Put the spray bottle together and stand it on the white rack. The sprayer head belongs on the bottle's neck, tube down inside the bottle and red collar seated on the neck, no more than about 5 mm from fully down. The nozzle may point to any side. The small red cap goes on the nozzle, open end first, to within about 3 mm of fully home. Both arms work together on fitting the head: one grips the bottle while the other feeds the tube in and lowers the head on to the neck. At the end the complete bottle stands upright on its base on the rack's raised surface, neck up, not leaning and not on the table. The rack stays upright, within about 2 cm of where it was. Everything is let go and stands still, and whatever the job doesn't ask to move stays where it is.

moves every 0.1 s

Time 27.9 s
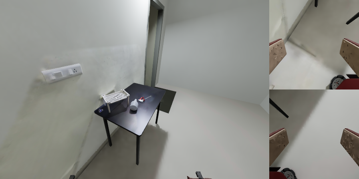C529 R600710313500585553600501499074e603639203 L397715310501587548600499500074e389639204 E500529

L500497502e501500502
R500502497 L496488510e502501507
R500502497 L496477519501500502500e504502513
R500502498 L496464527503500503500e506502520
L496453531503499503500e508501525
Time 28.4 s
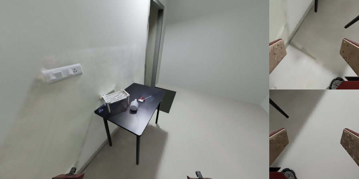C529 R600709313500585553600501499074e603639203 L398702319500586550600500500074e392640211 E500529

L495444533502499503500e510501531
L495437532502499503500e511499535
L495432528503499503500e512497537
L494430521503499502500e513495537
L495429515503499501500e514493539
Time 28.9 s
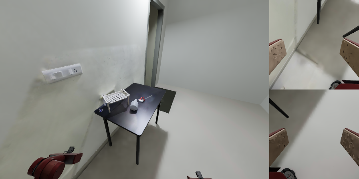C529 R600709313500585553600501499074e603639203 L397671333496584554600504500074e398639228 E500529

L496430509e514490540
L497433502502499499500e513488539
L498440496e513487535
L498448491501500498500e512486532
L499455489502501498500e511486528
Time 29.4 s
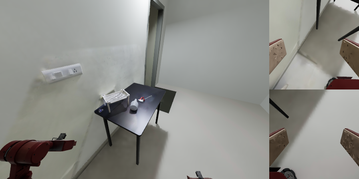C529 R600709313500585553600501499074e603639203 L397637333498583556600503500074e406632248 E500529

L500464488501501498500e509487524
L500472489e507488520
L499480491501500499500e505491514
L499489494e503496507
L498497498e500498504
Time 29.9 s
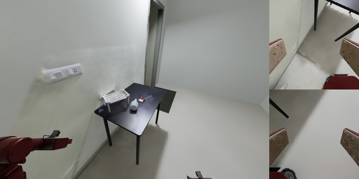C529 R600709313500585553600501499074e603639203 L398623328501582558600500498074e410628256 E500529

L497500499
L497500499
L497500500
L497501500
L497501499
L498500499
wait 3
R499497502e500500502
R498488509e500501507
R497476517501499501500e500501514
R496464524e500501521
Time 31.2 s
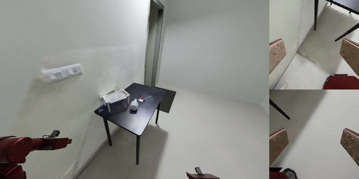C529 R599702318499585553600501500074e603640207 L398623328501582558600500499074e410627257 E500529

R496454528e501500528
R496446529501499501500e501499532
R497438527e501497535
R497433523502499500500e501495537
R497430518e501493539
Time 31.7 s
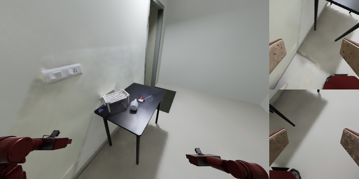C529 R596670331497584555600503502074e603638226 L398623328501582558600500499074e410627257 E500529

R498430512502500500500e500491540
R499432506e500489539
R500437500501500499500e501487537
R501443495502501499500e501487534
R501450491e501487529
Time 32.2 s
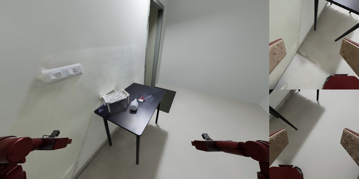C529 R596636331498582557600501502074e604632245 L398623328501582558600500499074e410627257 E500529

R500459490501501499500e501487527
R500468491e501489521
R501477492501501499500e500491515
R501487495e500495509
R500496499e500498503
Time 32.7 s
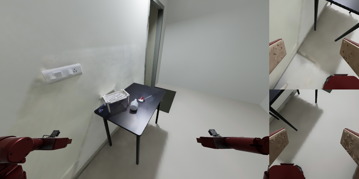C529 R597623327500581558600500500074e604627254 L398623328501582558600500499074e410627257 E500530

hold
hold
hold
hold
E500630
E500630
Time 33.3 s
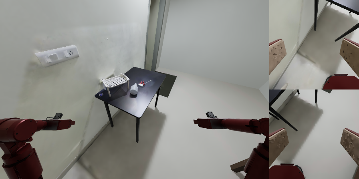C539 R599623325500581558600500500074e606627252 L400623326501582558600500498074e412628255 E500538

E500582
E500521
hold
hold
B503496502
B507492505
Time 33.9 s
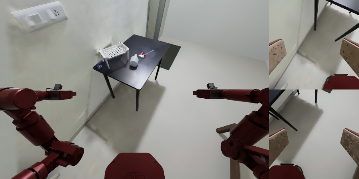C555 R599617326499581558600500502074e608621253 L400617324500582558600500500074e414622253 E500555

B510489507
B512486507
B513485508
B513485508
B513485509
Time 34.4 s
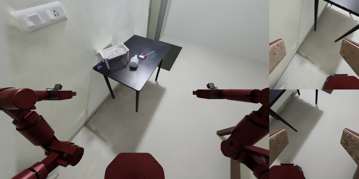C555 R602616324500581558600500501074e611621251 L403617322500582558600500499074e417621252 E500555

B513485509
B513485509
B513485509
B513486508
B513486508
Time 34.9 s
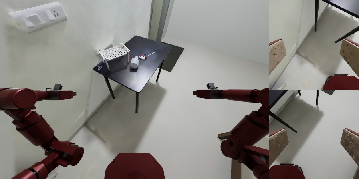C555 R605618328499581558600500502074e614623255 L406619325500582558600500500074e420623254 E500555

B512486509
B512485509
B512485509
B513485509
B513485508
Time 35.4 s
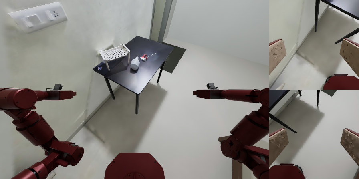C555 R599615328499581558600500502074e608620255 L400616324500582558600500501074e414620254 E500555

B513485508
B513485509
B513485509
B513485509
B513485509
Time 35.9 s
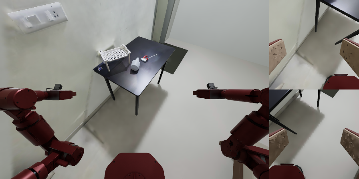C555 R601618324500581558600500501074e609623251 L402618324501582558600500499074e415623254 E500555

B513485509
B513486509
B512486508
B512486508
B512485509
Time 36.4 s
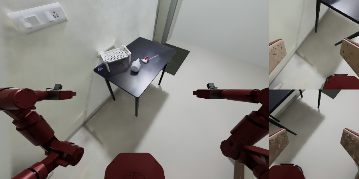C555 R599617326500581558600500501074e608622253 L400618325500582558600500499074e414622254 E500555

B513485509
B513485509
B513485509
B513485509
B513485509
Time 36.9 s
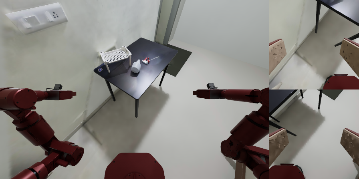C555 R599617326499581558600500502074e609622253 L400618323500582558600500501074e415622252 E500555

B513485509
B513485509
B512485508
B512485508
B512485509
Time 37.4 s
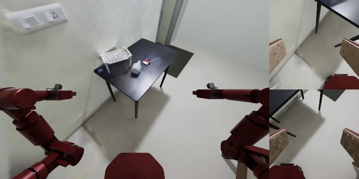C555 R601616326499581558600500501074e610621253 L402617325500582558600500500074e416621254 E500555

B513485509
B513485509
B513486509
B513485508
B512485509
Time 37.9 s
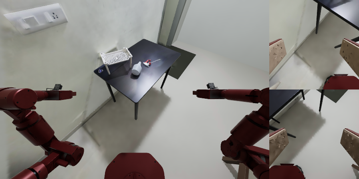C555 R599618327499581558600500502074e608623254 L400618324500582558600500500074e414623254 E500555

B512485509
B512485509
B513485508
B513485508
B513485509
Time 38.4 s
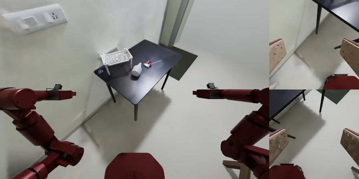C555 R600618326500581558600500501074e608622253 L401618325500582558600500499074e414623255 E500555

B513485509
B512486509
B512486509
B512485508
B513485509
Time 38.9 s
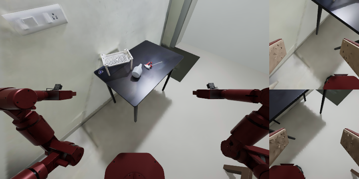C555 R600616328499581558600500502074e609621255 L401617326500582558600500500074e415621255 E500555

B513485509
B513485509
B513485509
B512485508
B512485508
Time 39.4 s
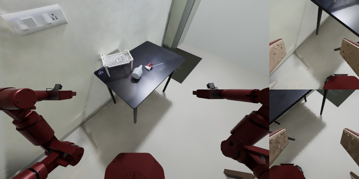C555 R597620326499581558600500501074e606625253 L398621324500582558600500500074e411625254 E500555

B512485509
B513485509
B513485509
B513485509
B513485508
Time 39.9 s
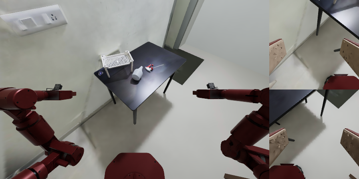C555 R600615327499581558600500502074e609620254 L401616325500582558600500500074e415620254 E500555

B512485508
B512485509
B512485509
B513485509
B513485509
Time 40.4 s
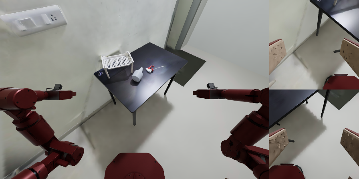C555 R604617325500581558600500501074e612621252 L405617324500582558600500499074e418621254 E500555

B513485509
B512485509
B512485509
B512485509
B512485508
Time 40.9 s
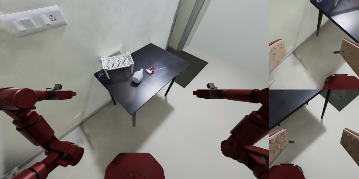C555 R601618328499581558600500502074e610623255 L402618325500582558600500500074e416623254 E500555

B513485508
B513485509
B513485509
B513485509
B512485509
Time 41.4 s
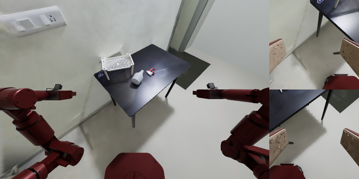C555 R600619331499581558600500502074e609623258 L401619328500582558600500500074e415624257 E500555

B512485509
B512485508
B512486508
B512486509
B512485509
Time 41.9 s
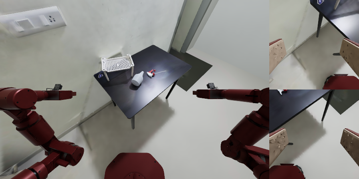C555 R600618323500581558600500501074e608623250 L401619323500582558600500499074e414623252 E500555

B512485509
B513485509
B513485509
B513485508
B512485508
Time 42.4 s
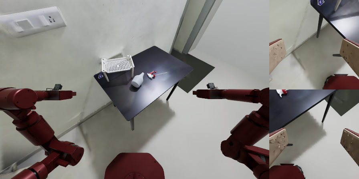C556 R596618326500581558600500501074e605623253 L397619324500582558600500499074e410623254 E500555

B512485508
B512485509
B512485509
B513485509
B513485509
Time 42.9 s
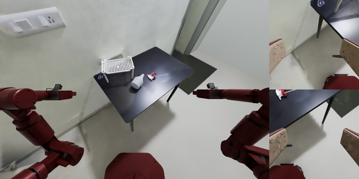C556 R600615325499581558600500502074e609619252 L401615322500582558600500500074e415620252 E500555

B512485509
B512485509
B512485509
B512485509
B512485508
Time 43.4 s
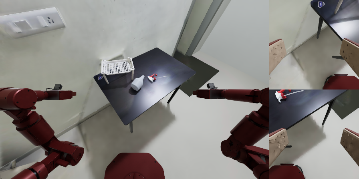C555 R599618327498581558600500503074e609623254 L400619321499582558600500502074e415623250 E500555

B512485508
B512485509
B513485509
B513485509
B513485509
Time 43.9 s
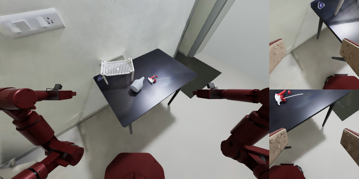C555 R602617326499581558600500502074e611622252 L403618323500582558600500500074e416622252 E500555

B512485508
B512485508
B512485509
B512485509
B512485509
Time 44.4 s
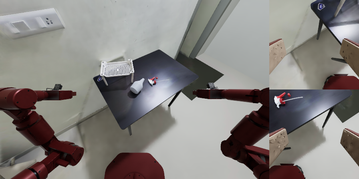C555 R600615327500581558600500501074e609620254 L401616325500582558600500499074e414620255 E500555

B512485509
B512485509
B512485508
B512485508
B512485509
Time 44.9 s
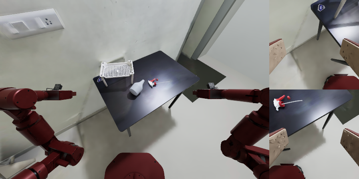C555 R598616325499581558600500502074e607621252 L399616322500582558600500500074e413621252 E500555

B512485509
B512485509
B512485509
B512485509
B512485508
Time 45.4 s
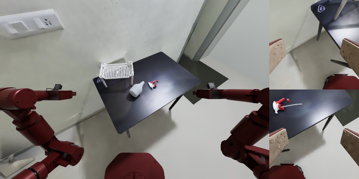C555 R600619326500581558600500501074e608623253 L401619325500582558600500499074e414624254 E500555

B512485508
B512485509
B513485509
B513485509
B513485509
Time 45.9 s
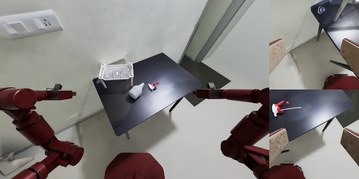C555 R603616328500581558600500501074e611621254 L404617327501582558600500499074e417621256 E500555

B512485509
B512485509
B512485508
B512485508
B512485508
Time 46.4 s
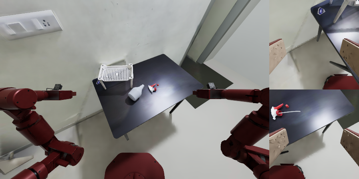C555 R603614329499581558600500502074e612619256 L404615326500582558600500500074e418619256 E500555

B512485509
B512485509
B512485509
B512485509
B512485509
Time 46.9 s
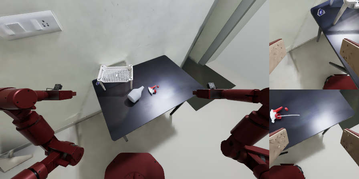C556 R599617325499581558600500502074e609622252 L400618323500582558600500500074e414622252 E500555

B512485509
B512485509
B512485509
B512485508
B512485508
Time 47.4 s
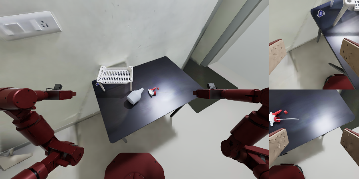C555 R603614329500581558600500501074e611619256 L404615328500582558600500499074e417619258 E500555

B512485508
B512485509
B512485509
B512485509
B512485509
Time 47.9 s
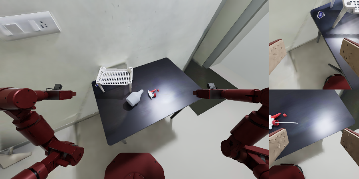C555 R598615325499581558600500503074e607620252 L399616321499582558600500501074e413620250 E500555

B512485509
B512485508
B512485509
B512485509
B512485509
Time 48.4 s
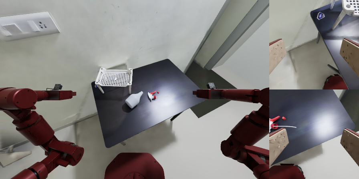C555 R596619326499581558600500502074e605624253 L397619323500582558600500500074e411624252 E500555

B512485509
B512484508
B512484508
B512485509
B512485509
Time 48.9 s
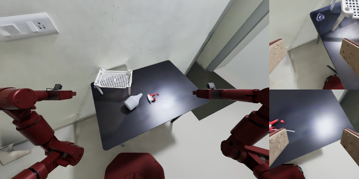C554 R601614328499581558600500502074e610619255 L402615324500582558600500501074e416619254 E500555

B512485509
B512485509
B512485509
B512485509
B512485509
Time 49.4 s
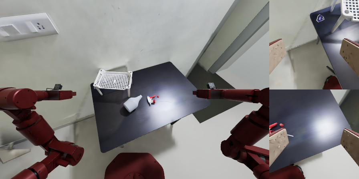C555 R601615327499581558600500502074e610620254 L402616324500582558600500500074e416620254 E500555

B512485508
B511485508
B511485509
B511485509
B512485509
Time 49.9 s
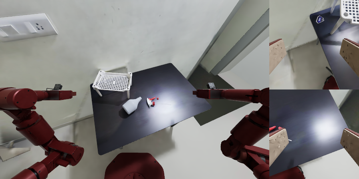C555 R596615326499581558600500503074e606620253 L397616322499582558600500501074e412620251 E500555

B512485508
B512485508
B512485509
B512485509
B512485509
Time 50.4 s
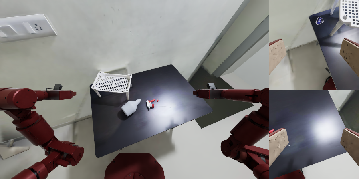C555 R600618325499581558600500501074e608623252 L401618323500582558600500500074e414623253 E500555

B512485509
B512485508
B512485508
B512485509
B512484509
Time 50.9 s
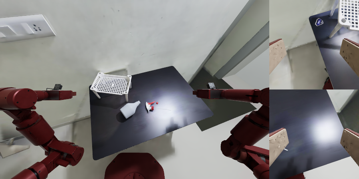C555 R599616327499581558600500502074e608621254 L400617323500582558600500501074e414621253 E500555

B512484509
B511485509
B511485509
B511485509
B512485508
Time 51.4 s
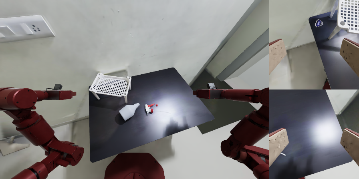C555 R598615328499581558600500502074e607620255 L399615325500582558600500500074e413620255 E500555

B512485508
B512485509
B512485509
B512485509
B512485509
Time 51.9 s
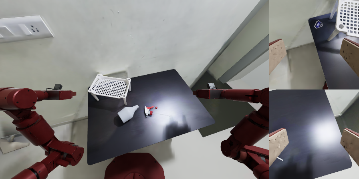C555 R602617326499581558600500501074e610622253 L403618325500582558600500500074e416622254 E500555

B512485508
B508488506
B505492504
hold
hold
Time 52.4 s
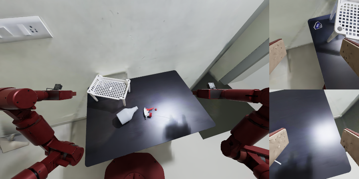C555 R599614322500581558600500501074e607619249 L400615322500582558600500499074e413619251 E500555

hold
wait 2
L505499502500501500500e499499502
L518493507500505500500e498496506
L535486511501509501500e496492512
L549483511501511502500e495490515
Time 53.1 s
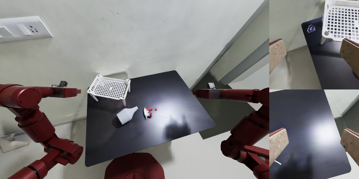C555 R599614322500581558600500501074e607619249 L408612324504581558600500492074e412617254 E500555

L558486508499513504500e494487518
L561491502497515507500e494484520
L558497494495514509500e494483520
L552505489494512510500e495482519
L542511485494510511500e496483517
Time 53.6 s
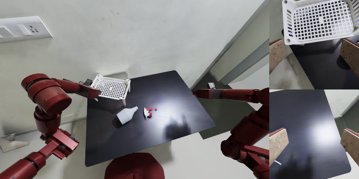C555 R599614322500581558600500501074e607619249 L442609322506587550593513466074e409608264 E500555

L530515483494507512500e497485515
L520516485494505512500e498486512
L511513488495503509500e499490509
L505508493498501505500e499494505
L501503498e499498502
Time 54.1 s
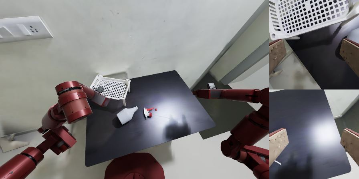C555 R599614322500581558600500501074e607619249 L450616315495590543588524458074e408603269 E500555

hold
hold
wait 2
L507502500499502500500e502498502
L526505500498508502500e508492506
L548510498497515504500e515484511
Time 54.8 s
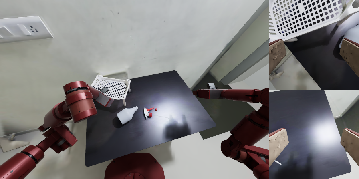C555 R601619329499581558600500502074e610623255 L457621320495591541585525455074e412605275 E500555

L563517494496519505500e521478514
L569525489494520506500e526472515
L566532484492519507500e529467515
L556535484492515508500e531464513
L543537487493511508500e532464510
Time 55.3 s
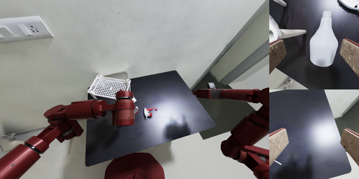C555 R601619329499581558600500501074e610623255 L493639313496596529559526424074e428588283 E500555

L531534493495506507500e530466506
L521528501497502505500e528470503
L513521506498499504500e523475501
L508513509500498502500e518481499
L505507507e509489500
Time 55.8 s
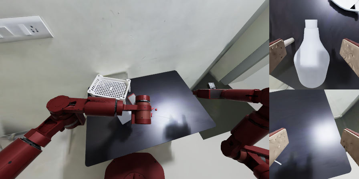C555 R601619329499581558600500501074e610623255 L502651314489596525556527422074e439575285 E500555

L501502503e504496500
hold
hold
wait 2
R497503500499499500500e498500501
R489510501497495499500e492501501
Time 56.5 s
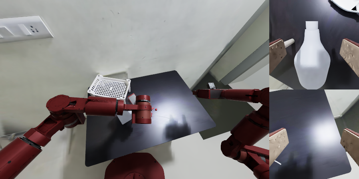C555 R601619329499582557600499503074e609623255 L502652315489596525556527422074e440574285 E500555

R478518502494489497500e485502501
R467525502492483495500e479502501
R457531501491479494500e473503500
R449535498490476493500e469503499
R444537494489472492500e466502498
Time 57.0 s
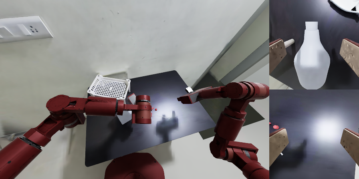C555 R579636328490591540591491541074e596625255 L502652315489596525556527422074e440574285 E500555

R440538490489469492500e464500497
R438537485490468492500e464500495
R439534481491468492500e464499493
R443531479492469493500e466497493
R448527477493470493500e469497493
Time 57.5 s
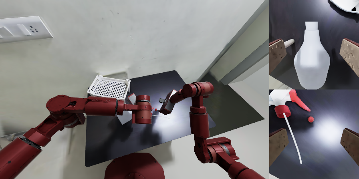C555 R548655319488598516548491587074e578624253 L502652315489596525556527422074e440574285 E500555

R455521478495473494500e473496493
R464516481496478496500e478497494
R474512485497484497500e484497495
R485507491498491498500e491498497
R494502496499497499500e497499499
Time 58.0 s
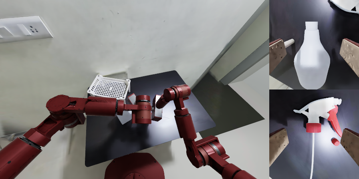C555 R533661312491599507518495598074e568622250 L502652315489596525556527422074e440574285 E500555

hold
hold
hold
hold
R499506500501500500463 L499505502500500500484
R498511499502500501463 L498509505500500500484
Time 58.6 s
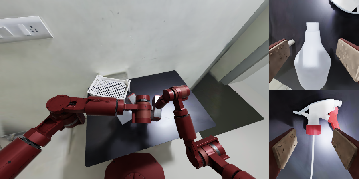C555 R532663312491599508518493598044e568623249 L502652315489596526556527422061e440574285 E500555

R499508498501500501489 L499506504500500500495
R500507499 L499506503
R500509501 L499508504
R499509500 L499508503
R499508500e507503501 L499507502
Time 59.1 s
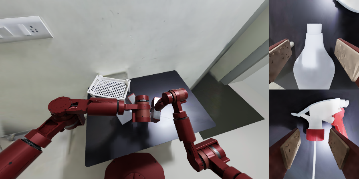C555 R531667311490599509518493598038e569624247 L501656317489596526556527422059e440576284 E500555

R499508500e508503502 L499507502
R500507501 L499507501
R500506501 L499506501
R500505500 L499505502
R500505500 L499505501
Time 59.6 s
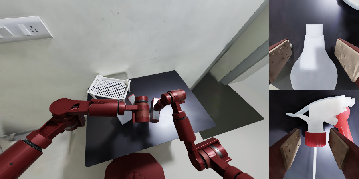C555 R531670312490599509518493598038e571625247 L501659318489596526556527422059e440577283 E500555

R499505500 L500505501e502497500
R499505500 L500504501e502496501
R500504500 L499503501
R500503500 L499503501
R500503500 L500503501
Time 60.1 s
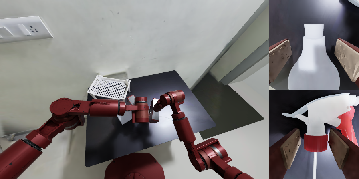C555 R531672312490599509518493598038e571625247 L501661319489596526556527422059e441577283 E500555

Re506501503 L500503500
Re506501503 L500502500
L500502500
L500503500
L499503501
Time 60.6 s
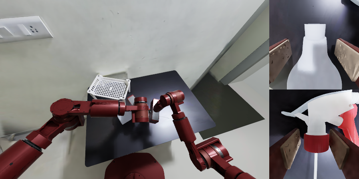C555 R531673312490599509517493598038e572625247 L501662319489596526556527422059e441578283 E500555

L499502501
L500502500
L500503500
L500503501
L500502501
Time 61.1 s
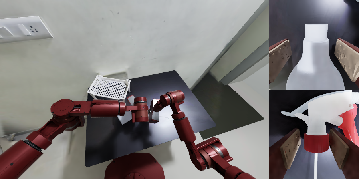C555 R531673312490599509517493598038e572625247 L500663320489596526556527422059e441578283 E500555

L499502501
hold
hold
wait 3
R500500500500500500461 L500501500500500500460
R500500500500500500461 L500501499500500500460
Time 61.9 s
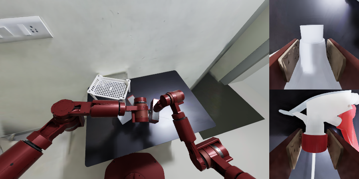C555 R531673312490599509517493598030e572625247 L500664320489596526556527422034e441579283 E500555

R500500500500500500470 L500500500500500500467
R500500500500500500470 L500500500500500500467
R500500500500500500470 L500501499500500500467
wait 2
R499494500 L500494500
R500489500 L500488500
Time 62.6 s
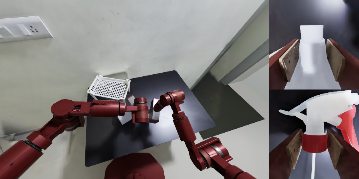C555 R531672312490599509518493598030e572625248 L500664319489596526556527422034e441578283 E500555

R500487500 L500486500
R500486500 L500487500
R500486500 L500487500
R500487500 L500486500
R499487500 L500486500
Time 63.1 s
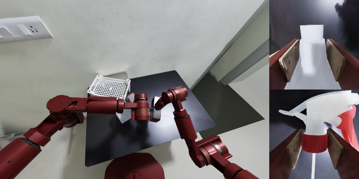C555 R532665311491599509517493598030e572624250 L501656319489596526556527422034e440574285 E500555

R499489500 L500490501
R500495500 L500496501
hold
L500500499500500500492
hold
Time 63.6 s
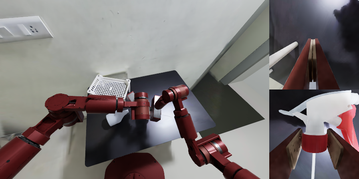C555 R531662311490599509517493598030e571623251 L501653319489596526556527422000e439573285 E500555

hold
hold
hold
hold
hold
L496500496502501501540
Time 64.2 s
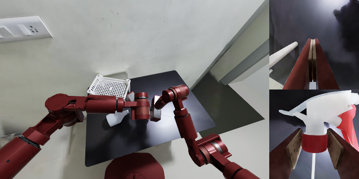C555 R531662311490599509517493598030e571623251 L500653319489596526556528422012e439573285 E500555

L492500491504502503540
L490499491505502503540
L491499491505502503530
L494500494503502502511
L494500494503502502500
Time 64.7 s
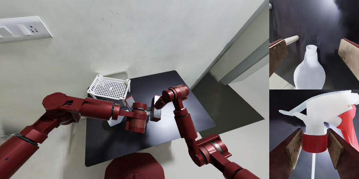C555 R531662311490599509517493598030e571623251 L496653314486593534551536422070e436573286 E500555

L492500493503501503500
L494500493503502502500
L494500493503502502500
L494500494503501502500
L495500495503501502500
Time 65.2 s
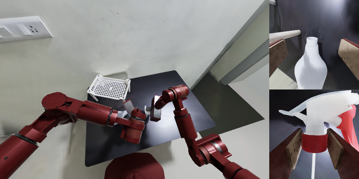C555 R531662311490599509517493598030e571623251 L493653311483590539548542423070e435573287 E500555

L496500496
L497500496501501501500
L497500496502501501500
L497500497
L497500497501501501500
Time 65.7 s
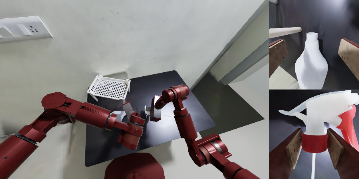C555 R531662311490599509517493598030e571623251 L491652309482589543546546424070e435573287 E500555

L497500497502501502500e499508498
L497500497e499509498
L498501497
L498500498501501500500
L498500498
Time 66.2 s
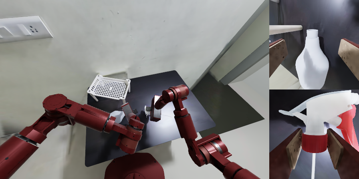C555 R531662311490599509517493598030e571623251 L490652308481587545544549424070e434576287 E500555

L498500498501500501500
L498501498
L498501498
L499500498501501501500
L499500499
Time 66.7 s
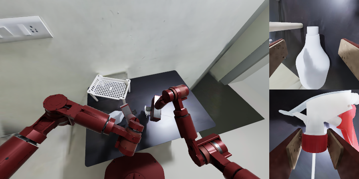C555 R531662311490599509517493598030e571623251 L488652307480586547543551425070e434576286 E500555

L498500498e498508498
L498500498501500500500e498509498
L499501498
L499500498501500501500
L498500499
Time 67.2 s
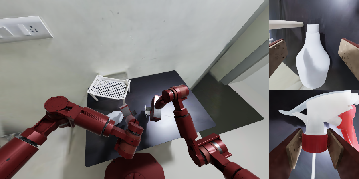C555 R531662311490599509517493598030e571623251 L488652306479585548542552426070e434578286 E500555

hold
hold
hold
hold
L498505503500500500488
L497509506500500500488
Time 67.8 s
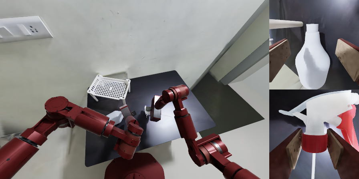C555 R531662311490599509517493598030e571623251 L487653307479585549542553426061e434579286 E500555

L497506504
L498506504
L498508505
L498507504
L498507504
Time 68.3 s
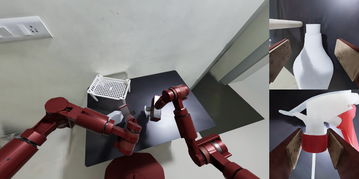C555 R531662311490599509517493598030e571623251 L486657309479585549542553426059e432580286 E500555

L498507504e496509498
L498507503e496510497
L499506502
L499505503
L499505503
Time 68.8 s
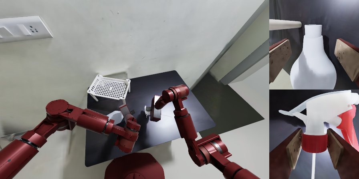C555 R531662311490599509517493598030e571623251 L485660311479585549542553426059e431583285 E500555

L499505502
L499504502
L499503502
L499503502
L499503501
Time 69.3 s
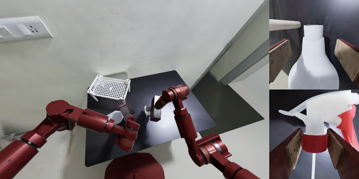C555 R531662311490599509517493598030e571623251 L485662312479585548542553426059e431584285 E500555

L499503501e498507498
L500502501e498507497
L500502501
L499503501
L499502501
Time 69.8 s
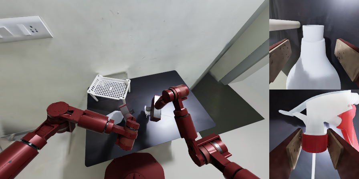C555 R531662311490599509517493598030e571623251 L484663313479585549542553426059e430586284 E500555

L500502501
L500502501
L499502501
L499502501
L499503501
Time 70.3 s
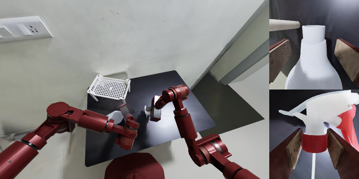C555 R531662311490599509517493598030e571623251 L484664313479585548542553426059e430586284 E500555

L500502501
L500502501
Le498506498
Le498506498
hold
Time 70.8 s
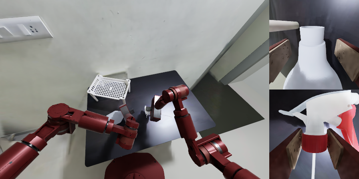C555 R531662311490599509517493598030e571623251 L484665314479585549542552426059e430588283 E500555

hold
hold
L500500500500500500460
L500500500500500500460
L500500500500500500467
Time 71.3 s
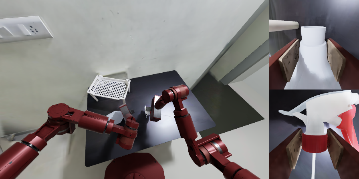C555 R531662311490599509517493598030e571623251 L484665314479585548542552426034e430588283 E500555

L500500500500500500467
L499500500500500500467
hold
hold
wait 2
L500497500
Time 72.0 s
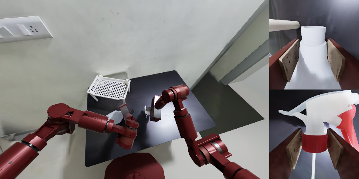C555 R531662311490599509517493598030e571623251 L484665314479585549542553426034e429587283 E500555

L500493500
L500489500
L500487500
L500488500
L500488500
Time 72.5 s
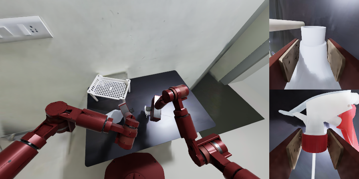C555 R531662311490599509517493598030e571623251 L484659313479585548542552426034e429585285 E500555

L500487500
L500487500
L500489500
L500495500
hold
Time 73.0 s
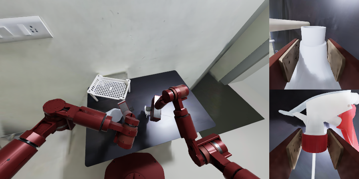C555 R531662311490599509517493598030e571623250 L484654313479585548542552426034e429583286 E500555

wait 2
R498495498503501505490 L503499495
R495490495505502509490 L506497491
R497493495503502507490 L505497493
R497493496503502506490 L505497493501500499490
R496490496504502508490 L507496490502500498490
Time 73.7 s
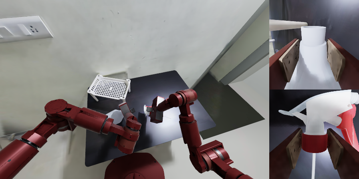C555 R529657309478596517521488597030e573626245 L486652310480585549542553427034e430583285 E500555

R497493496503501506490 L505497493
R497493496503501506490 L505497493504500494490
R495489496504501508490e509506492 L507495491508500489490
R497493496502501505490e510505496 L505496494506501492490
R498493496502501505490 L505497494506501492490
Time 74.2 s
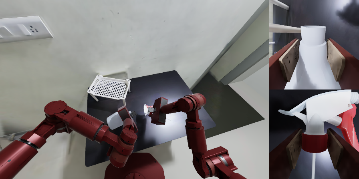C555 R527652308467592523525486596030e576629240 L490649306492581558549554431034e428585285 E500555

R496489496504502507490 L507495491508500489490
R497492496503501505490 L505496493505501492490
R497493496502501505490 L504496494505501492490
R496489496503501507490e508504493 L506495491507500489490
R497492497502501505490e510504497 L505497493505501492490e492515494
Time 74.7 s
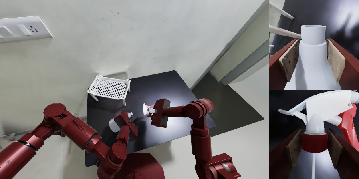C555 R525646306457586529530483594030e577631235 L493647301506574567558552437034e424590284 E500555

R498493497502501505490 L505496494504501492490e491515494
R496489495503501507490 L506495491506501488490
R497492496502501504490 L505496493504501492490
R498492497502501504490 L505496493504501492490
R496489496503501507490 L507495491506501488490
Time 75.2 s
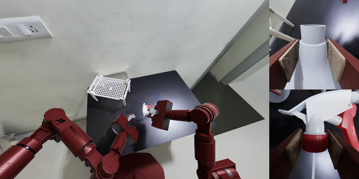C555 R523641304449580533533482593030e579632231 L496644298520565573566546441034e420596281 E500555

R497493496502501505490e508503495 L505497493504501492490e492515491
R497493496501501505490e508503497 L505497493504502492490e490517490
R497489496502500506490 L507496490505502488490
R498492497502500504490 L505497492503501492490
R497492497502501505490 L505497493503502491490
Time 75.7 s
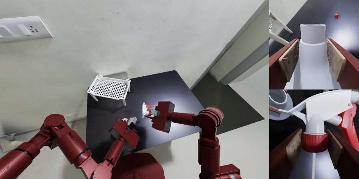C555 R521636302442573537536482592030e581634227 L499642293533554577572538442034e416602277 E500555

R496489495503501506490 L507495490505503487490
R497492496502501504490 L504497492503502492490e490514490
R497492497501501505490 L505498493503502491490e489515488
R496489496502501507490e505502491 L507497490504503487490
R497492496502500505490e506502494 L505498492503502491490
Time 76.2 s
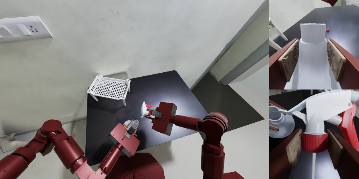C555 R520631300435565541539482590030e581635222 L503640289547540579576527441034e410608273 E500555

R498492496502500504490 L505498493503502491490
R496489496502501506490 L507498490504504487490
R497492497502501505490 L505499492503503491490e488511489
R497492496502500505490 L505499492503503491490e488511489
R496489495502500506490 L507500490503505486490
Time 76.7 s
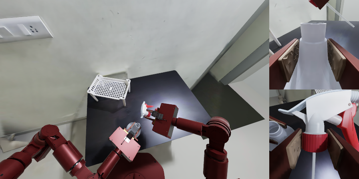C555 R518626298430557543541483589030e582635217 L506638285557526578577516438034e406612269 E500555

R497492497502501504490 L505501493503504490490
R497492497502501505490 L504501493503503491490
R496489495502501507490 L506501490503505487490
R497492496501500505490 L505501492502504491490
R497492496502500505490e505501492 L504502494502504494490
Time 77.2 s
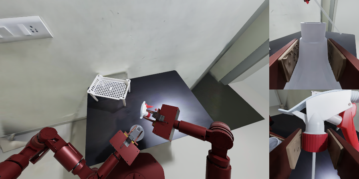C555 R516621296425547546544484588030e582635211 L509639280567509574574503432035e403615267 E500555

R496488495503501507490 L505503493502504491490
R498493496501501505490 L503503495502503494490
R497492496501500505490 L503503495501502497490
R496489495503500506490 L503503495500501497490
R497492496502500505490 L502502496
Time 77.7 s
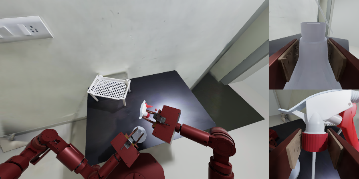C555 R514615293421537549547485587030e582635204 L510641278570501571571498430035e404616265 E500555

R497492496501500506490 L502502497
R496489495502501507490 L502503497
R497493496502501505490 L501502498
R496492496502500506490 L501502498
R495489495502500508490 L502502498
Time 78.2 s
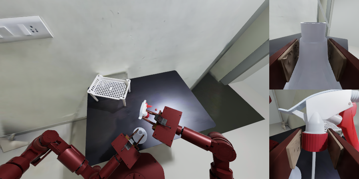C555 R513610292418525551549487586030e582634198 L511642277571501571571498429035e405617264 E500555

R497493496502500506490 L501501498
R497493495502500506490 L500501499
R496489494502500508490 L501502499
R497492496502500506490
R496493496502500506490
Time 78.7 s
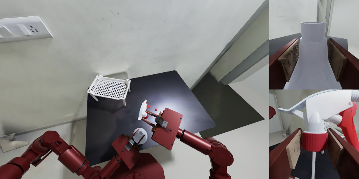C555 R511605289415512552551490585030e583633191 L512643276571501571571498430035e405617264 E500555

R495492494502500508490
R496493495502500508490
R497494495502500507490
R497494495502500507490
R496494495502500507490
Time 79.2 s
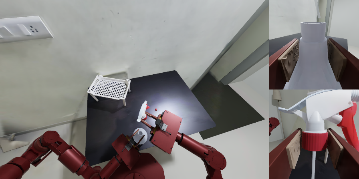C555 R509601287415498552552493585030e583631184 L512643276571501571571497429035e405617264 E500555

R497495496501500507490
R497496496501500507490
R497496496502500506490
R497497496502499506490
R498497497501499505490
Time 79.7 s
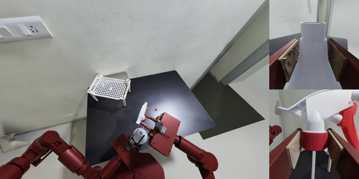C555 R508599284415486551552496585030e583630180 L512643276571501571571497429035e405617264 E500555

R498497497501500505490
R498498497501500504490
R498499498500500503490
R498499499
R499500498
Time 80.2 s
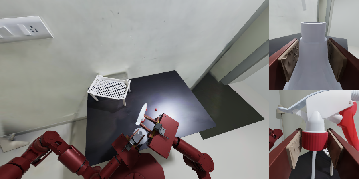C555 R507599283416481551552497585030e582629178 L512643276571501571571497429035e405617264 E500555

R499500498
R498500498
R498500498
R499500498
R499500498
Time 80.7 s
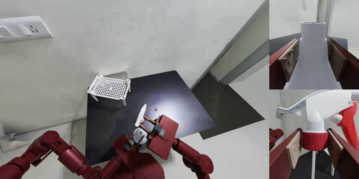C555 R506599282416481551552498585030e582628177 L512643276571501571571497429035e405617264 E500555

R498500498
R498500499
R499500499
R499500498
R498500498
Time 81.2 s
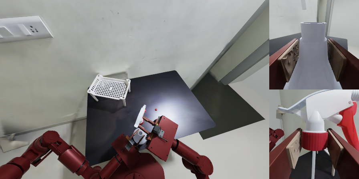C555 R505599281416481551552498585030e582628176 L512643276571501571571497429035e405617264 E500555

R499500498
Re504502501
Re504502502
hold
hold
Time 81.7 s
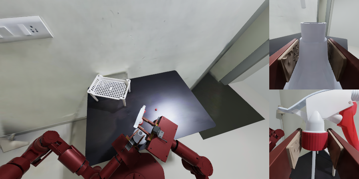C555 R505599281416481551553498585030e582628176 L512643276571501571571497429035e405617264 E500555

hold
R501501498
R502502496501501500490
R503503495
R503504495
R501506497
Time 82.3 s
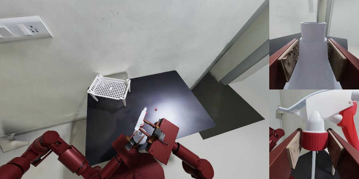C555 R506600279417481552553497585030e583627173 L512643276571501571571497429035e405617264 E500555

R500507499
R500508499
R500509499
R501511498
R501513497
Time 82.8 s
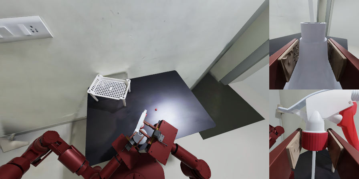C555 R506605279417481552554496584030e584626172 L512643276571501571571497429035e405617264 E500555

R500509498
R500509499
R501513498
R501509499
R500509499
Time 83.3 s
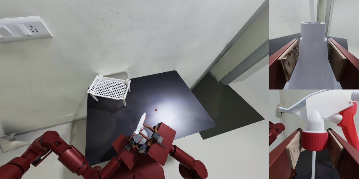C555 R506610278417481552553497584030e584625170 L512643276571501571571497429035e405617264 E500555

R500512499
R500509500
R501509499
R502512498
R501508499
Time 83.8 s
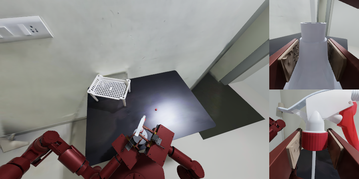C555 R506616277416481551553497585030e584625170 L512643276571501571571497429035e405617264 E500555

R501508499
R501511499
R501509499
R501508499
R501509499
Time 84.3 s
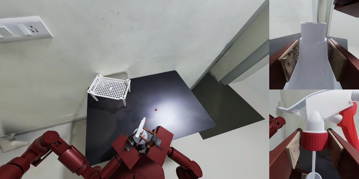C555 R507620276416481551553496585030e584625170 L512643276571501571571497429035e405617264 E500555

R501508499
R501506500
R500506500
R500506500
R501506500
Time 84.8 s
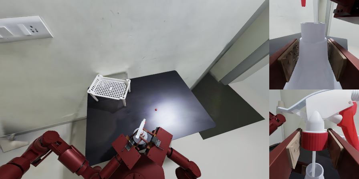C555 R507625276416481551553497585030e584625170 L512643276571501571571497429035e405617264 E500555

R500505499
R500504500
R500504500
R500503500
R501503500
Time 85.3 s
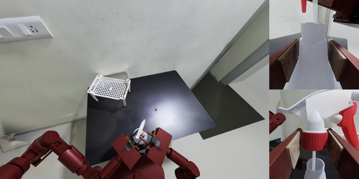C555 R507627275416481551553497585030e583625170 L512643276571501571571497429035e405617264 E500555

R500503500
R500503500
R500502500
R500502500
R501502500
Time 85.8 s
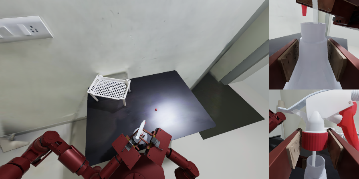C555 R507628275416481551553497585030e583625170 L512643276571501571571497429035e405617264 E500555

R500502500
R500503500
R500503500
R500502500
R500502500
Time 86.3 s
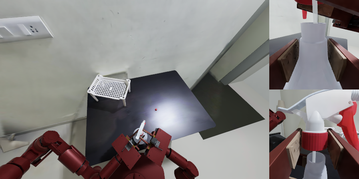C555 R507629275416481551553497585030e583625170 L512643276571501571571497429035e405617264 E500555

R500503501
R500502501
R501501500
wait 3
R499503501500501500490
R499505502
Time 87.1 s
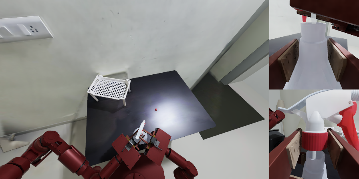C555 R507631276417481552553497584030e583625171 L512643276571501571571497429035e405617264 E500555

R499504502500501500490
R500504501
R500504500
R500504500
R500503500
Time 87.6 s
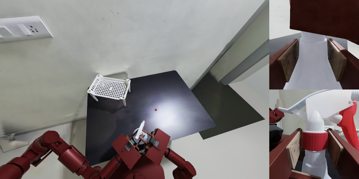C555 R507633276417481553554497584030e582625171 L512643276571501571571497429035e405617264 E500555

R500503500
R500503500
hold
R501501500
R502501500
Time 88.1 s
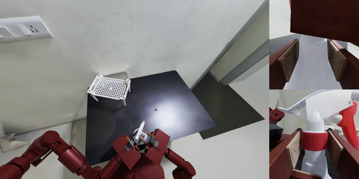C555 R507633276417481552554497584030e582625171 L512643276571501571571497429035e406617264 E500555

R501501499
R501501499
R502501499
R502501500
R502501500
R502501499501500501490
R501501499502500503490
R500501501501500504490
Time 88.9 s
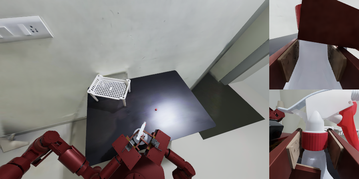C555 R508635275418478552554497584030e582626172 L512643275571501570570497429035e406617264 E500555

R499501501
R499501500502500503490
R499501500503500505490
Re502503505
Re505502501
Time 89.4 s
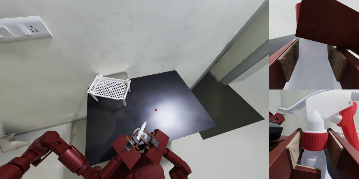C555 R508634276419471552555498584030e580627174 L512643276571501571571498429035e406617264 E500555

hold
hold
hold
R500500500500500500514
R501500500500500500507
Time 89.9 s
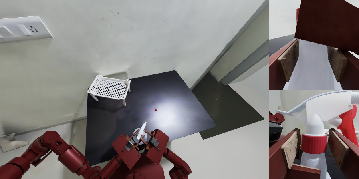C555 R508634276419471552555498584039e581627174 L512643276571501571571498429035e406617264 E500555

hold
hold
hold
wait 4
R505502498
R509503494
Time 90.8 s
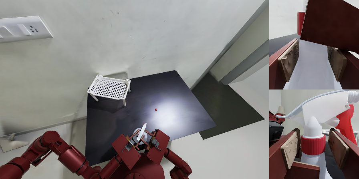C555 R508635276419471552554498584037e581627174 L512643276571501571571498429035e406617264 E500555

R506502496
R507503496
R509503494
R506502496
R506502496
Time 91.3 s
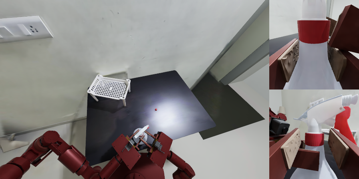C555 R512636273419471551554498584037e584626172 L512643276571501571571498429035e406617264 E500555

R508502495
R507501495
R507497495
R508495495
R507492496
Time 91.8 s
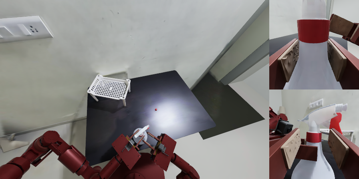C555 R517635270419472552554498584037e587625169 L512643276571501571571498429035e406617264 E500555

R506489496
R503493497
R503494497
R505490497
R504493498
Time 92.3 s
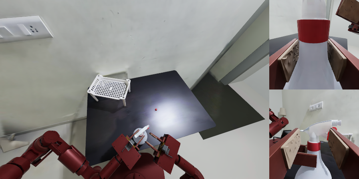C555 R519630269419471551554498584037e588624166 L512643276571501571571498429035e406617264 E500555

R501498499
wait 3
Re500500500
R500499501500498499500e500501501
R500498502499496497500e501502504
R500498504498496496500e501503505
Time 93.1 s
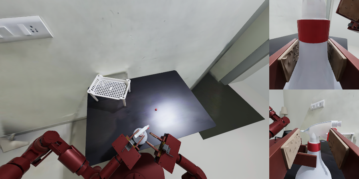C555 R519630269417474550552498585037e589624167 L512643276571501571571498429035e406617264 E500555

R500499505498494495500e502505508
R502500506497493494500e502506511
R504503508495494492500e502506512
R506507510494495490500e502506512
R509510512493496488500e503507514
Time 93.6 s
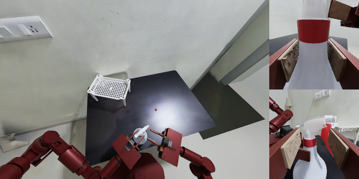C555 R521631273409491541542500591037e590627173 L512643276571501571571498429035e406617264 E500555

R512513515491498487500e503507515
R517515518490500487500e503507516
R522517520490502486500e503507516
R526518522489505486500e503506516
R530517523488508486500e503505515
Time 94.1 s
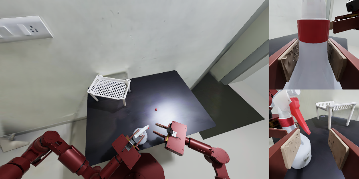C555 R532639283413522544546509588037e591630180 L512643276571501571571498429035e406617264 E500555

R533516523489510487500e503505514
R535515523490511489500e503504513
R534513521490511490500e503504513
R532510518492510492500e503503511
R528507514494509494500e502502508
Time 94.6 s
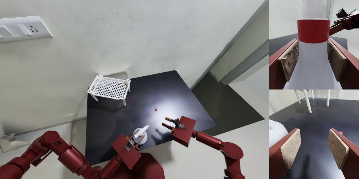C555 R547646293426543552562514577037e593632187 L512643276571501571571498429035e406617264 E500555

R521504511496508495500e501501505
R513503507498505497500e501501503
R506502502e501500502
R503501501
R502501501
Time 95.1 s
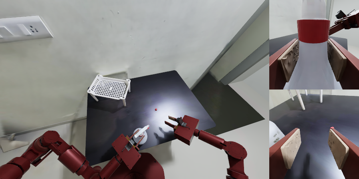C555 R553647296432548555568514572037e593633188 L512643276571501571571498429035e406617264 E500555

hold
hold
R502501501
hold
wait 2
R499502501498500500500e499501503
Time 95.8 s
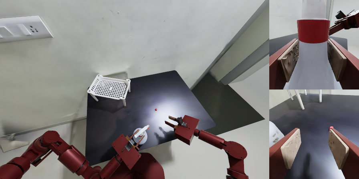C555 R553647296432549555569514571037e593633189 L512643276571501571571498429035e406617264 E500555

R493507504496500499500e497503510
R487514508493499498500e494505519
R482520511490498497500e491506529
R479523515488498494500e488506538
R478524518486499492500e486505544
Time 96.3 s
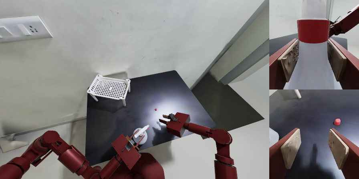C555 R547656301435561546569521569037e590635200 L512643276571501571571498429035e406617264 E500555

R479522520485500490500e486502548
R483520521486502487500e485499550
R489515523487503485500e485495550
R495509524489505483500e485492550
R502503525491507482500e486489547
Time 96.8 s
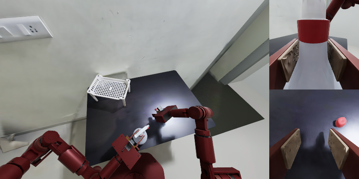C555 R540667314459587528580519557037e581633229 L512643276571501571571498429035e406617264 E500555

R506498524494507483500e487487542
R510494523496508484500e489487536
R511491519497508486500e490487530
R509490515499506489500e493490522
R505494509500504493500e496494512
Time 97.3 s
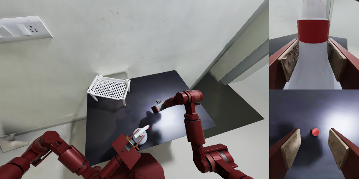C555 R544663323486596525590501544037e576627245 L512643276571501571571498429035e406617264 E500555

R502498503e499498504
hold
hold
hold
hold
R499504501500500500492 L500498500501505500490
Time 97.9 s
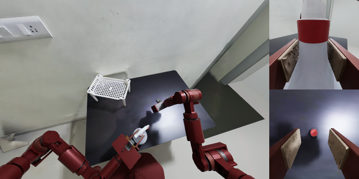C555 R544663323488596526590500543037e576627246 L512643276571501571571498429035e406617264 E500555

R498508501500500500492 L501497499500509500490
R499508500 L500497501500509500490
R500507500 L500497500501508500490
R499506501 L500498500501507500490
R499506501 L500499500500507500490
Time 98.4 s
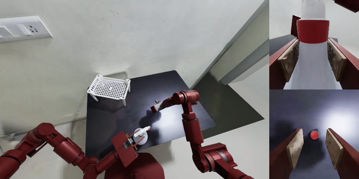C555 R544667324488596525590500543030e576627245 L512641275582501558558497418035e401610271 E500555

R499506501 L500499500500507500490
R500505501 L500499501500506500490
R500505500e506502501 L500499501500505501490
R499505500e506502501 L500499500500504501490
R500503501 L500499500500503500490
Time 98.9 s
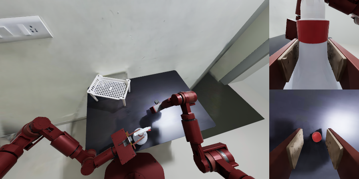C555 R543670324488596525590500544030e577628245 L512641275587501549549497413035e398605276 E500555

R500502501 L500500500500503500490
R500503501 L500500500501503500490
R500503501 L500500500501503500490
R500503500 L500500500500503500490
R499503500 L500500500500503500490
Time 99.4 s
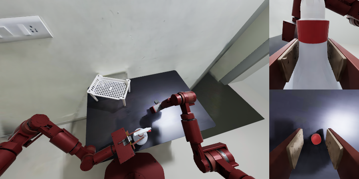C555 R543671325488596525590500544030e577628245 L512640275590501544544497410035e397602278 E500555

R499502501 L500500500500503500490
R500502501
R500502500 L500500500500502500490
R500502500 L500501500500503500490
R500503501 L499500500500503500490
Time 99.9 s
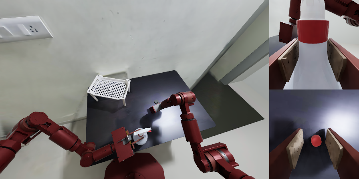C555 R543672325488596525590500544030e577628245 L512641274592501540540497408035e397600280 E500555

R500503501 L500500500500503500490
R499502500 L500500500500503500490
R499502500
hold
hold
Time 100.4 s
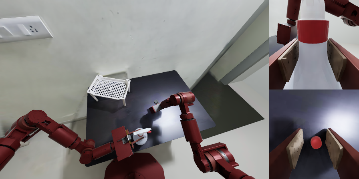C555 R542673325488596525590500544030e577628245 L512640274593501537537497407035e397598281 E500555

hold
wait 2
R500501500500500500469
R500501500500500500469
R500500500500500500485
R500500500500500500485
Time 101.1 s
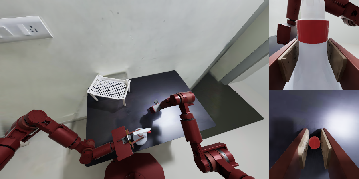C555 R542673325488596525590500544015e577628245 L512641274593501537537497407035e397598281 E500555

R500500500500500500485
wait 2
R500494500
R500488500
R500487500
R500487500
R500486500
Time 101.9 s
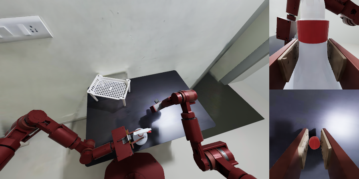C555 R543667325488596525590500544015e577627246 L512641274593501537537497407035e397598281 E500555

R500487500
R500493501
hold
hold
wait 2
R499500498499499501490e500501499
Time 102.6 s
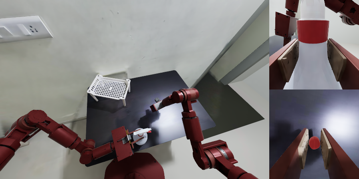C555 R543665325488596525590500544015e577626247 L512641274593501537537497407035e397598281 E500555

R495501493497496503490e499501498
R489502486495493506490e498501496
R484501480494490510490e497501494
R481499474492487513490e496501493
R478496470492485515490e494501493
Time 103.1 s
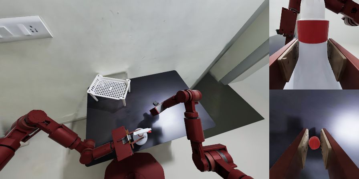C555 R535664315468594511578520559015e575627245 L512641274593501537537497407035e397598281 E500555

R475490468493482518490e494501492
R475485467494481522490e494501492
R477479468497481525490e493501490
R479473468500481527490e493501489
R483468470503482529490e494501489
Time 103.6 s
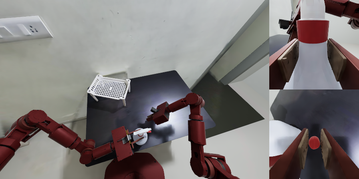C555 R523653298430570487534548581015e572627240 L512641274593501537537497407035e397598281 E500555

R489465473506484530490e494501489
R495463477509487531490e494501489
R500462480512489531490e495501489
R506463482514492529490e495501490
R510466484515495528490e495500490
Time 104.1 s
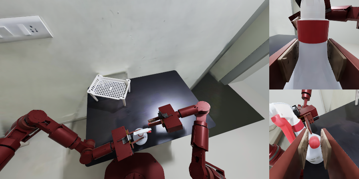C555 R522634287407531479491537593015e569627236 L512641274593501537537497407035e397598281 E500555

R513471486515498525490e496500491
R515475488515500522490e497500492
R515479490513501518490e498500494
R513484492510501514490e498500495
R510489494508501511490e499500497
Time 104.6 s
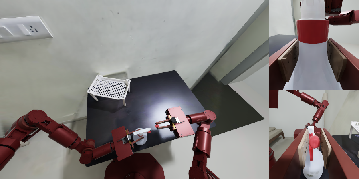C555 R530621280402497482481503598015e567627232 L512641274593501537537497407035e397598281 E500555

R505494496505501506490e499500497
R501498499e499500499
R500500500
hold
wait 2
R498501499
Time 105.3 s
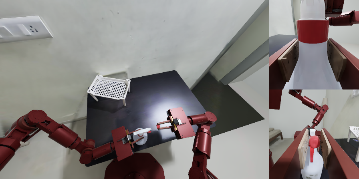C555 R531620280402494482482499598015e567628231 L512641274593501537537497407035e397598281 E500555

R497501498
R497501498
R497502498e513508490
R497502498e516510488
R498502498
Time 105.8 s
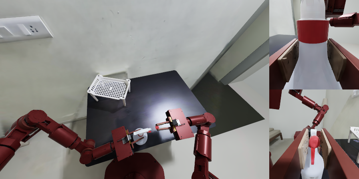C555 R529620279402493482482499598015e571630228 L512641274593501537537497407035e397598281 E500555

R498501499
R498500499
R498500499e512506494
R498500500e515507493
R499501499
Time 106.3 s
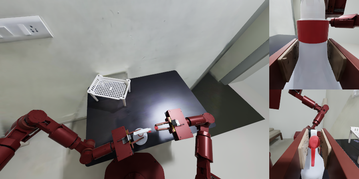C555 R528620278402493482482499598015e574631226 L512641274593501537537497407035e397598281 E500555

R498500499
R498500500
R497500500
R497500500e508503496
R498500499e510504495
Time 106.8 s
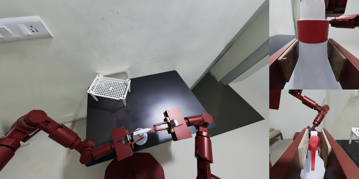C555 R527620278402493482482499598015e575632224 L512641274593501537537497407035e397598281 E500555

R499501499
R498501500
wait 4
R497499499
R495499498
R494499498
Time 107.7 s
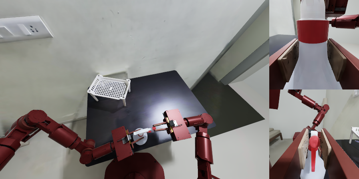C555 R525620278402494482482499598015e575632223 L512641274593501537537497407035e397598281 E500555

R495499499
R496500499e507503496
R496500499e509504495
R497501499
R497500499
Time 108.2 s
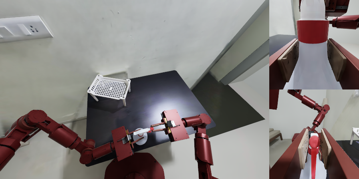C555 R523620277402493482482499598015e576633222 L512641274593501537537497407035e397598281 E500555

R498501500
R498502500
R498503500
R499503499e509503497
Re510503497
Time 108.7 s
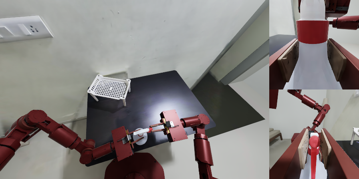C555 R522620277402493482482499598015e577633221 L512641274593501537537497407035e397598281 E500555

R499501500499500503490
R498500500499500506490
R498500500499500507490
R498500499498500506490
R498499499498500506490
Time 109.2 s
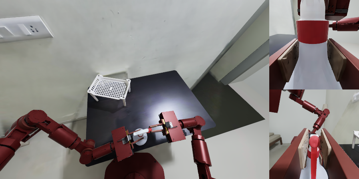C555 R521621276403485482482499598015e577633220 L512641274593501536536497407035e397598281 E500555

R498499500499500505490e504502498
R498500500499500504490e506502498
R499501499499500505490
R498500500499500505490
R498500500499500504490
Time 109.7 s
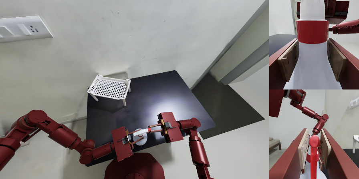C555 R520621277405474483482499598015e578633219 L512641274593501536536497407035e397598281 E500555

hold
hold
hold
hold
R500500500500500500517
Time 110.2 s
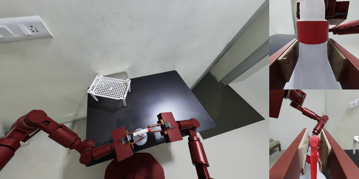C555 R520621277405473483482500598015e577633219 L512641274593501536536497407035e397598281 E500555

R500500500500500500517
R500500500500500500506
hold
hold
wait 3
R506500501
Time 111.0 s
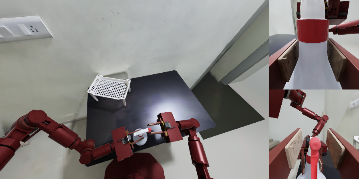C555 R520621276405473483482499598032e578633219 L512641274593501536536497407035e397598281 E500555

R512500502
R513500502
R512500503
R507500502
R507498501
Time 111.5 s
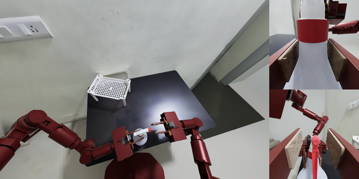C555 R525621277405473482482500598032e580634221 L512641274593501536536497407035e397598281 E500555

R509497502
R507497502
R508495501
R510493502
R511492503
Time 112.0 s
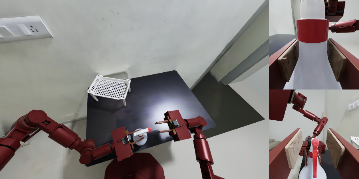C555 R530618278405473482482500598032e582634222 L512641274593501536536497407035e397598281 E500555

R511492502e508501502
R510492502
R510492502
R506495501
R502499500
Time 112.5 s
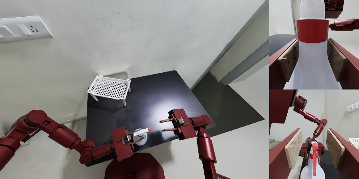C555 R534614279405473482482500598032e585634223 L512641274593501536536497407035e397598281 E500555

hold
hold
L501499501e500499501
L504496504501499500490e500500500
L508491509502497500490e500503498
L511486514503495499490e499506495
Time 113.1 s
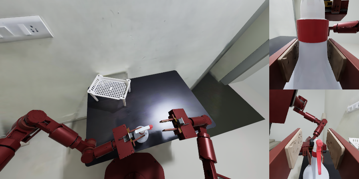C555 R534614279405473482482500598032e585634223 L514638278592500540540500408035e396599280 E500555

L513482517503494499490e499508494
L514479521503493500490e499509493
L513476526503491500490e498510491
L511473530502490500490e498512489
L507470533502490500490e497513488
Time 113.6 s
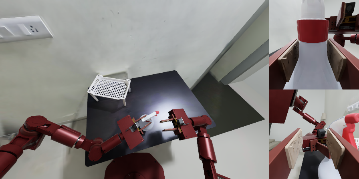C555 R534614279405473482482500598032e585634223 L521624292584497554554506416035e395604275 E500555

L503470537501490500490e496514486
L499470540500489500490e497515485
L493471541499489500490e497516484
L486473543498490500490e495516482
L479474545498490500490e495516481
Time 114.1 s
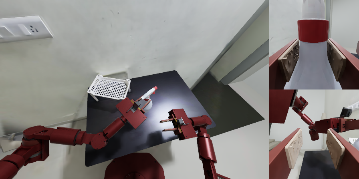C555 R534614279405473482482500598032e585634223 L517607315572497569569507428035e393612267 E500555

L473476545497490500490e495517479
L468480544496491499490e496517478
L462484542496492498490e495516478
L457488540497492499490e495515477
L454491537498492499490e496514477
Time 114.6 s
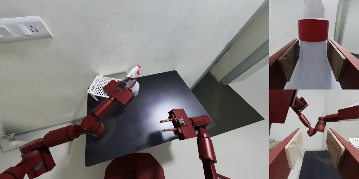C555 R534614279405473482482500598032e585634223 L500598337560500580580504440035e391620256 E500555

L451494533498492498490e497514477
L450497529498493497490e497513477
L450499525498493497490e497511479
L452501521499493498490e498509481
L456503517499494499490e498508482
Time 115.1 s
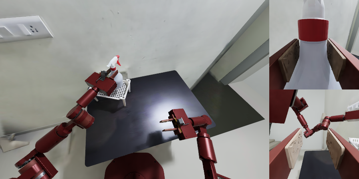C555 R534614279405473482482500598032e585634223 L473595352549499587587500451034e389627244 E500555

L462503513499495499490e499507485
L469503510500496498490e499505487
L477503506500497499490e499504491
L487502503e500502495
L496501501e500501498
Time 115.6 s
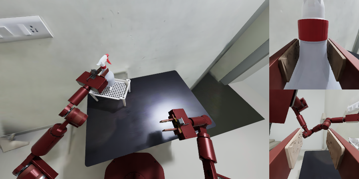C555 R534614279405473482482500598032e585634223 L457597357542500591591499458034e389629238 E500555

hold
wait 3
L500506500
L500512500
L500514500
L500513500
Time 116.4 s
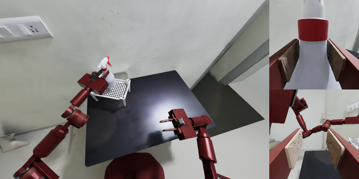C555 R534614279405473482482500598032e585634223 L457601357543499590590499457034e390630236 E500555

L500511500
L500510500
L500509500
L500508500
L500507500
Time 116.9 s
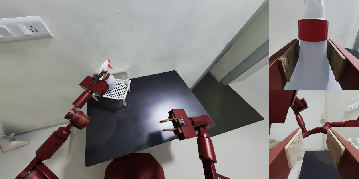C555 R534614279405473482482500598032e585634223 L457606357543499590590499457034e393632233 E500555

L500507500
L501507500
L501506500
L500505500
L500504500
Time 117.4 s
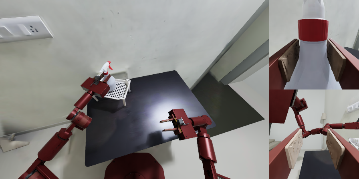C555 R534614279405473482482500598032e585634223 L458609357543499590590499457034e394633231 E500555

L500504500
L500504500
L500504500
L500503500
L500502500
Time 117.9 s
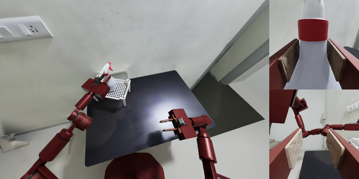C555 R534614279405473482482500598032e585634223 L457611357543499590590499457034e395633230 E500555

L500502500
L500503500
L500503500
L500502500
L500502500
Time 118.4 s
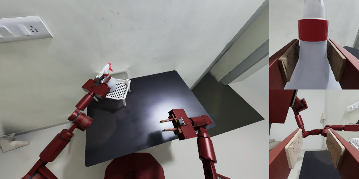C555 R534614279405473482482500598032e585634223 L457612357543499590590499457034e396633229 E500555

L500502500
L500502500
L500502500
L500503500
L500503500
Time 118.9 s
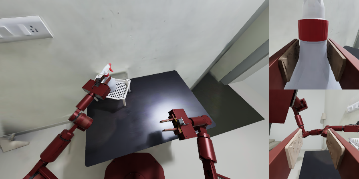C555 R534614279405473482482500598032e585634223 L457614357543499590590499457034e397633228 E500555

hold
hold
hold
hold
L500500500500500500521
L500500500500500500521
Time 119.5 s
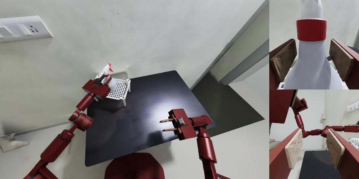C555 R534614279405473482482500598032e585634223 L457614357543499590590499457050e397634228 E500555

L500500500500500500510
hold
hold
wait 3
L498500494
L495499489
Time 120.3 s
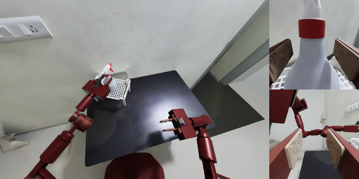C555 R534614279405473482482500598032e585634223 L457614356543499590590499457055e396634227 E500555

L496500492
L496501492
L495499488
L496500491
L496500492
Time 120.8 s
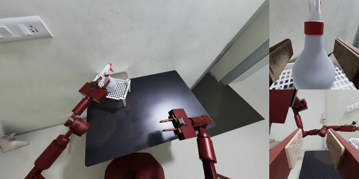C555 R534614279405473482482500598032e585634223 L454613351542499591591498457055e394634222 E500555

L496499490
L496500491
L497498493
L497497493
L497497493
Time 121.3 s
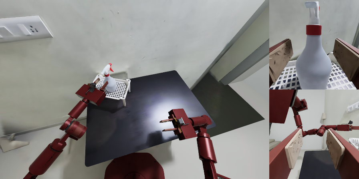C555 R534614279405473482482500598032e585634223 L452612346542499591591499458055e391634219 E500555

L497498494
L497496493
L496494491
L497495493
L497495493
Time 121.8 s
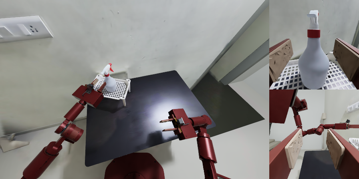C555 R534614279405473482482500598032e585634223 L450609342542499591591499458055e388634216 E500555

L496493491
L497495493
L499499497
L500500500
hold
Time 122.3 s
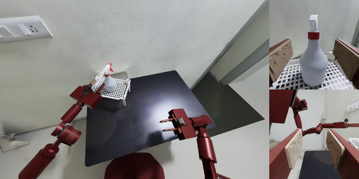C555 R534614279405473482482500598032e585634223 L449608340542499591591499458055e386633215 E500555

hold
hold
hold
hold
hold
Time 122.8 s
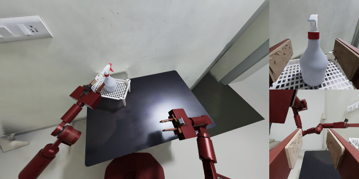C555 R534614279405473482482500598032e585634223 L450608340542499591591499458055e386633215 E500555

hold
hold
hold
hold
hold
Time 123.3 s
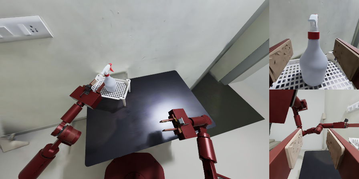C555 R534614279405473482482500598032e585634223 L450608340542499591591499458055e386633215 E500555

done
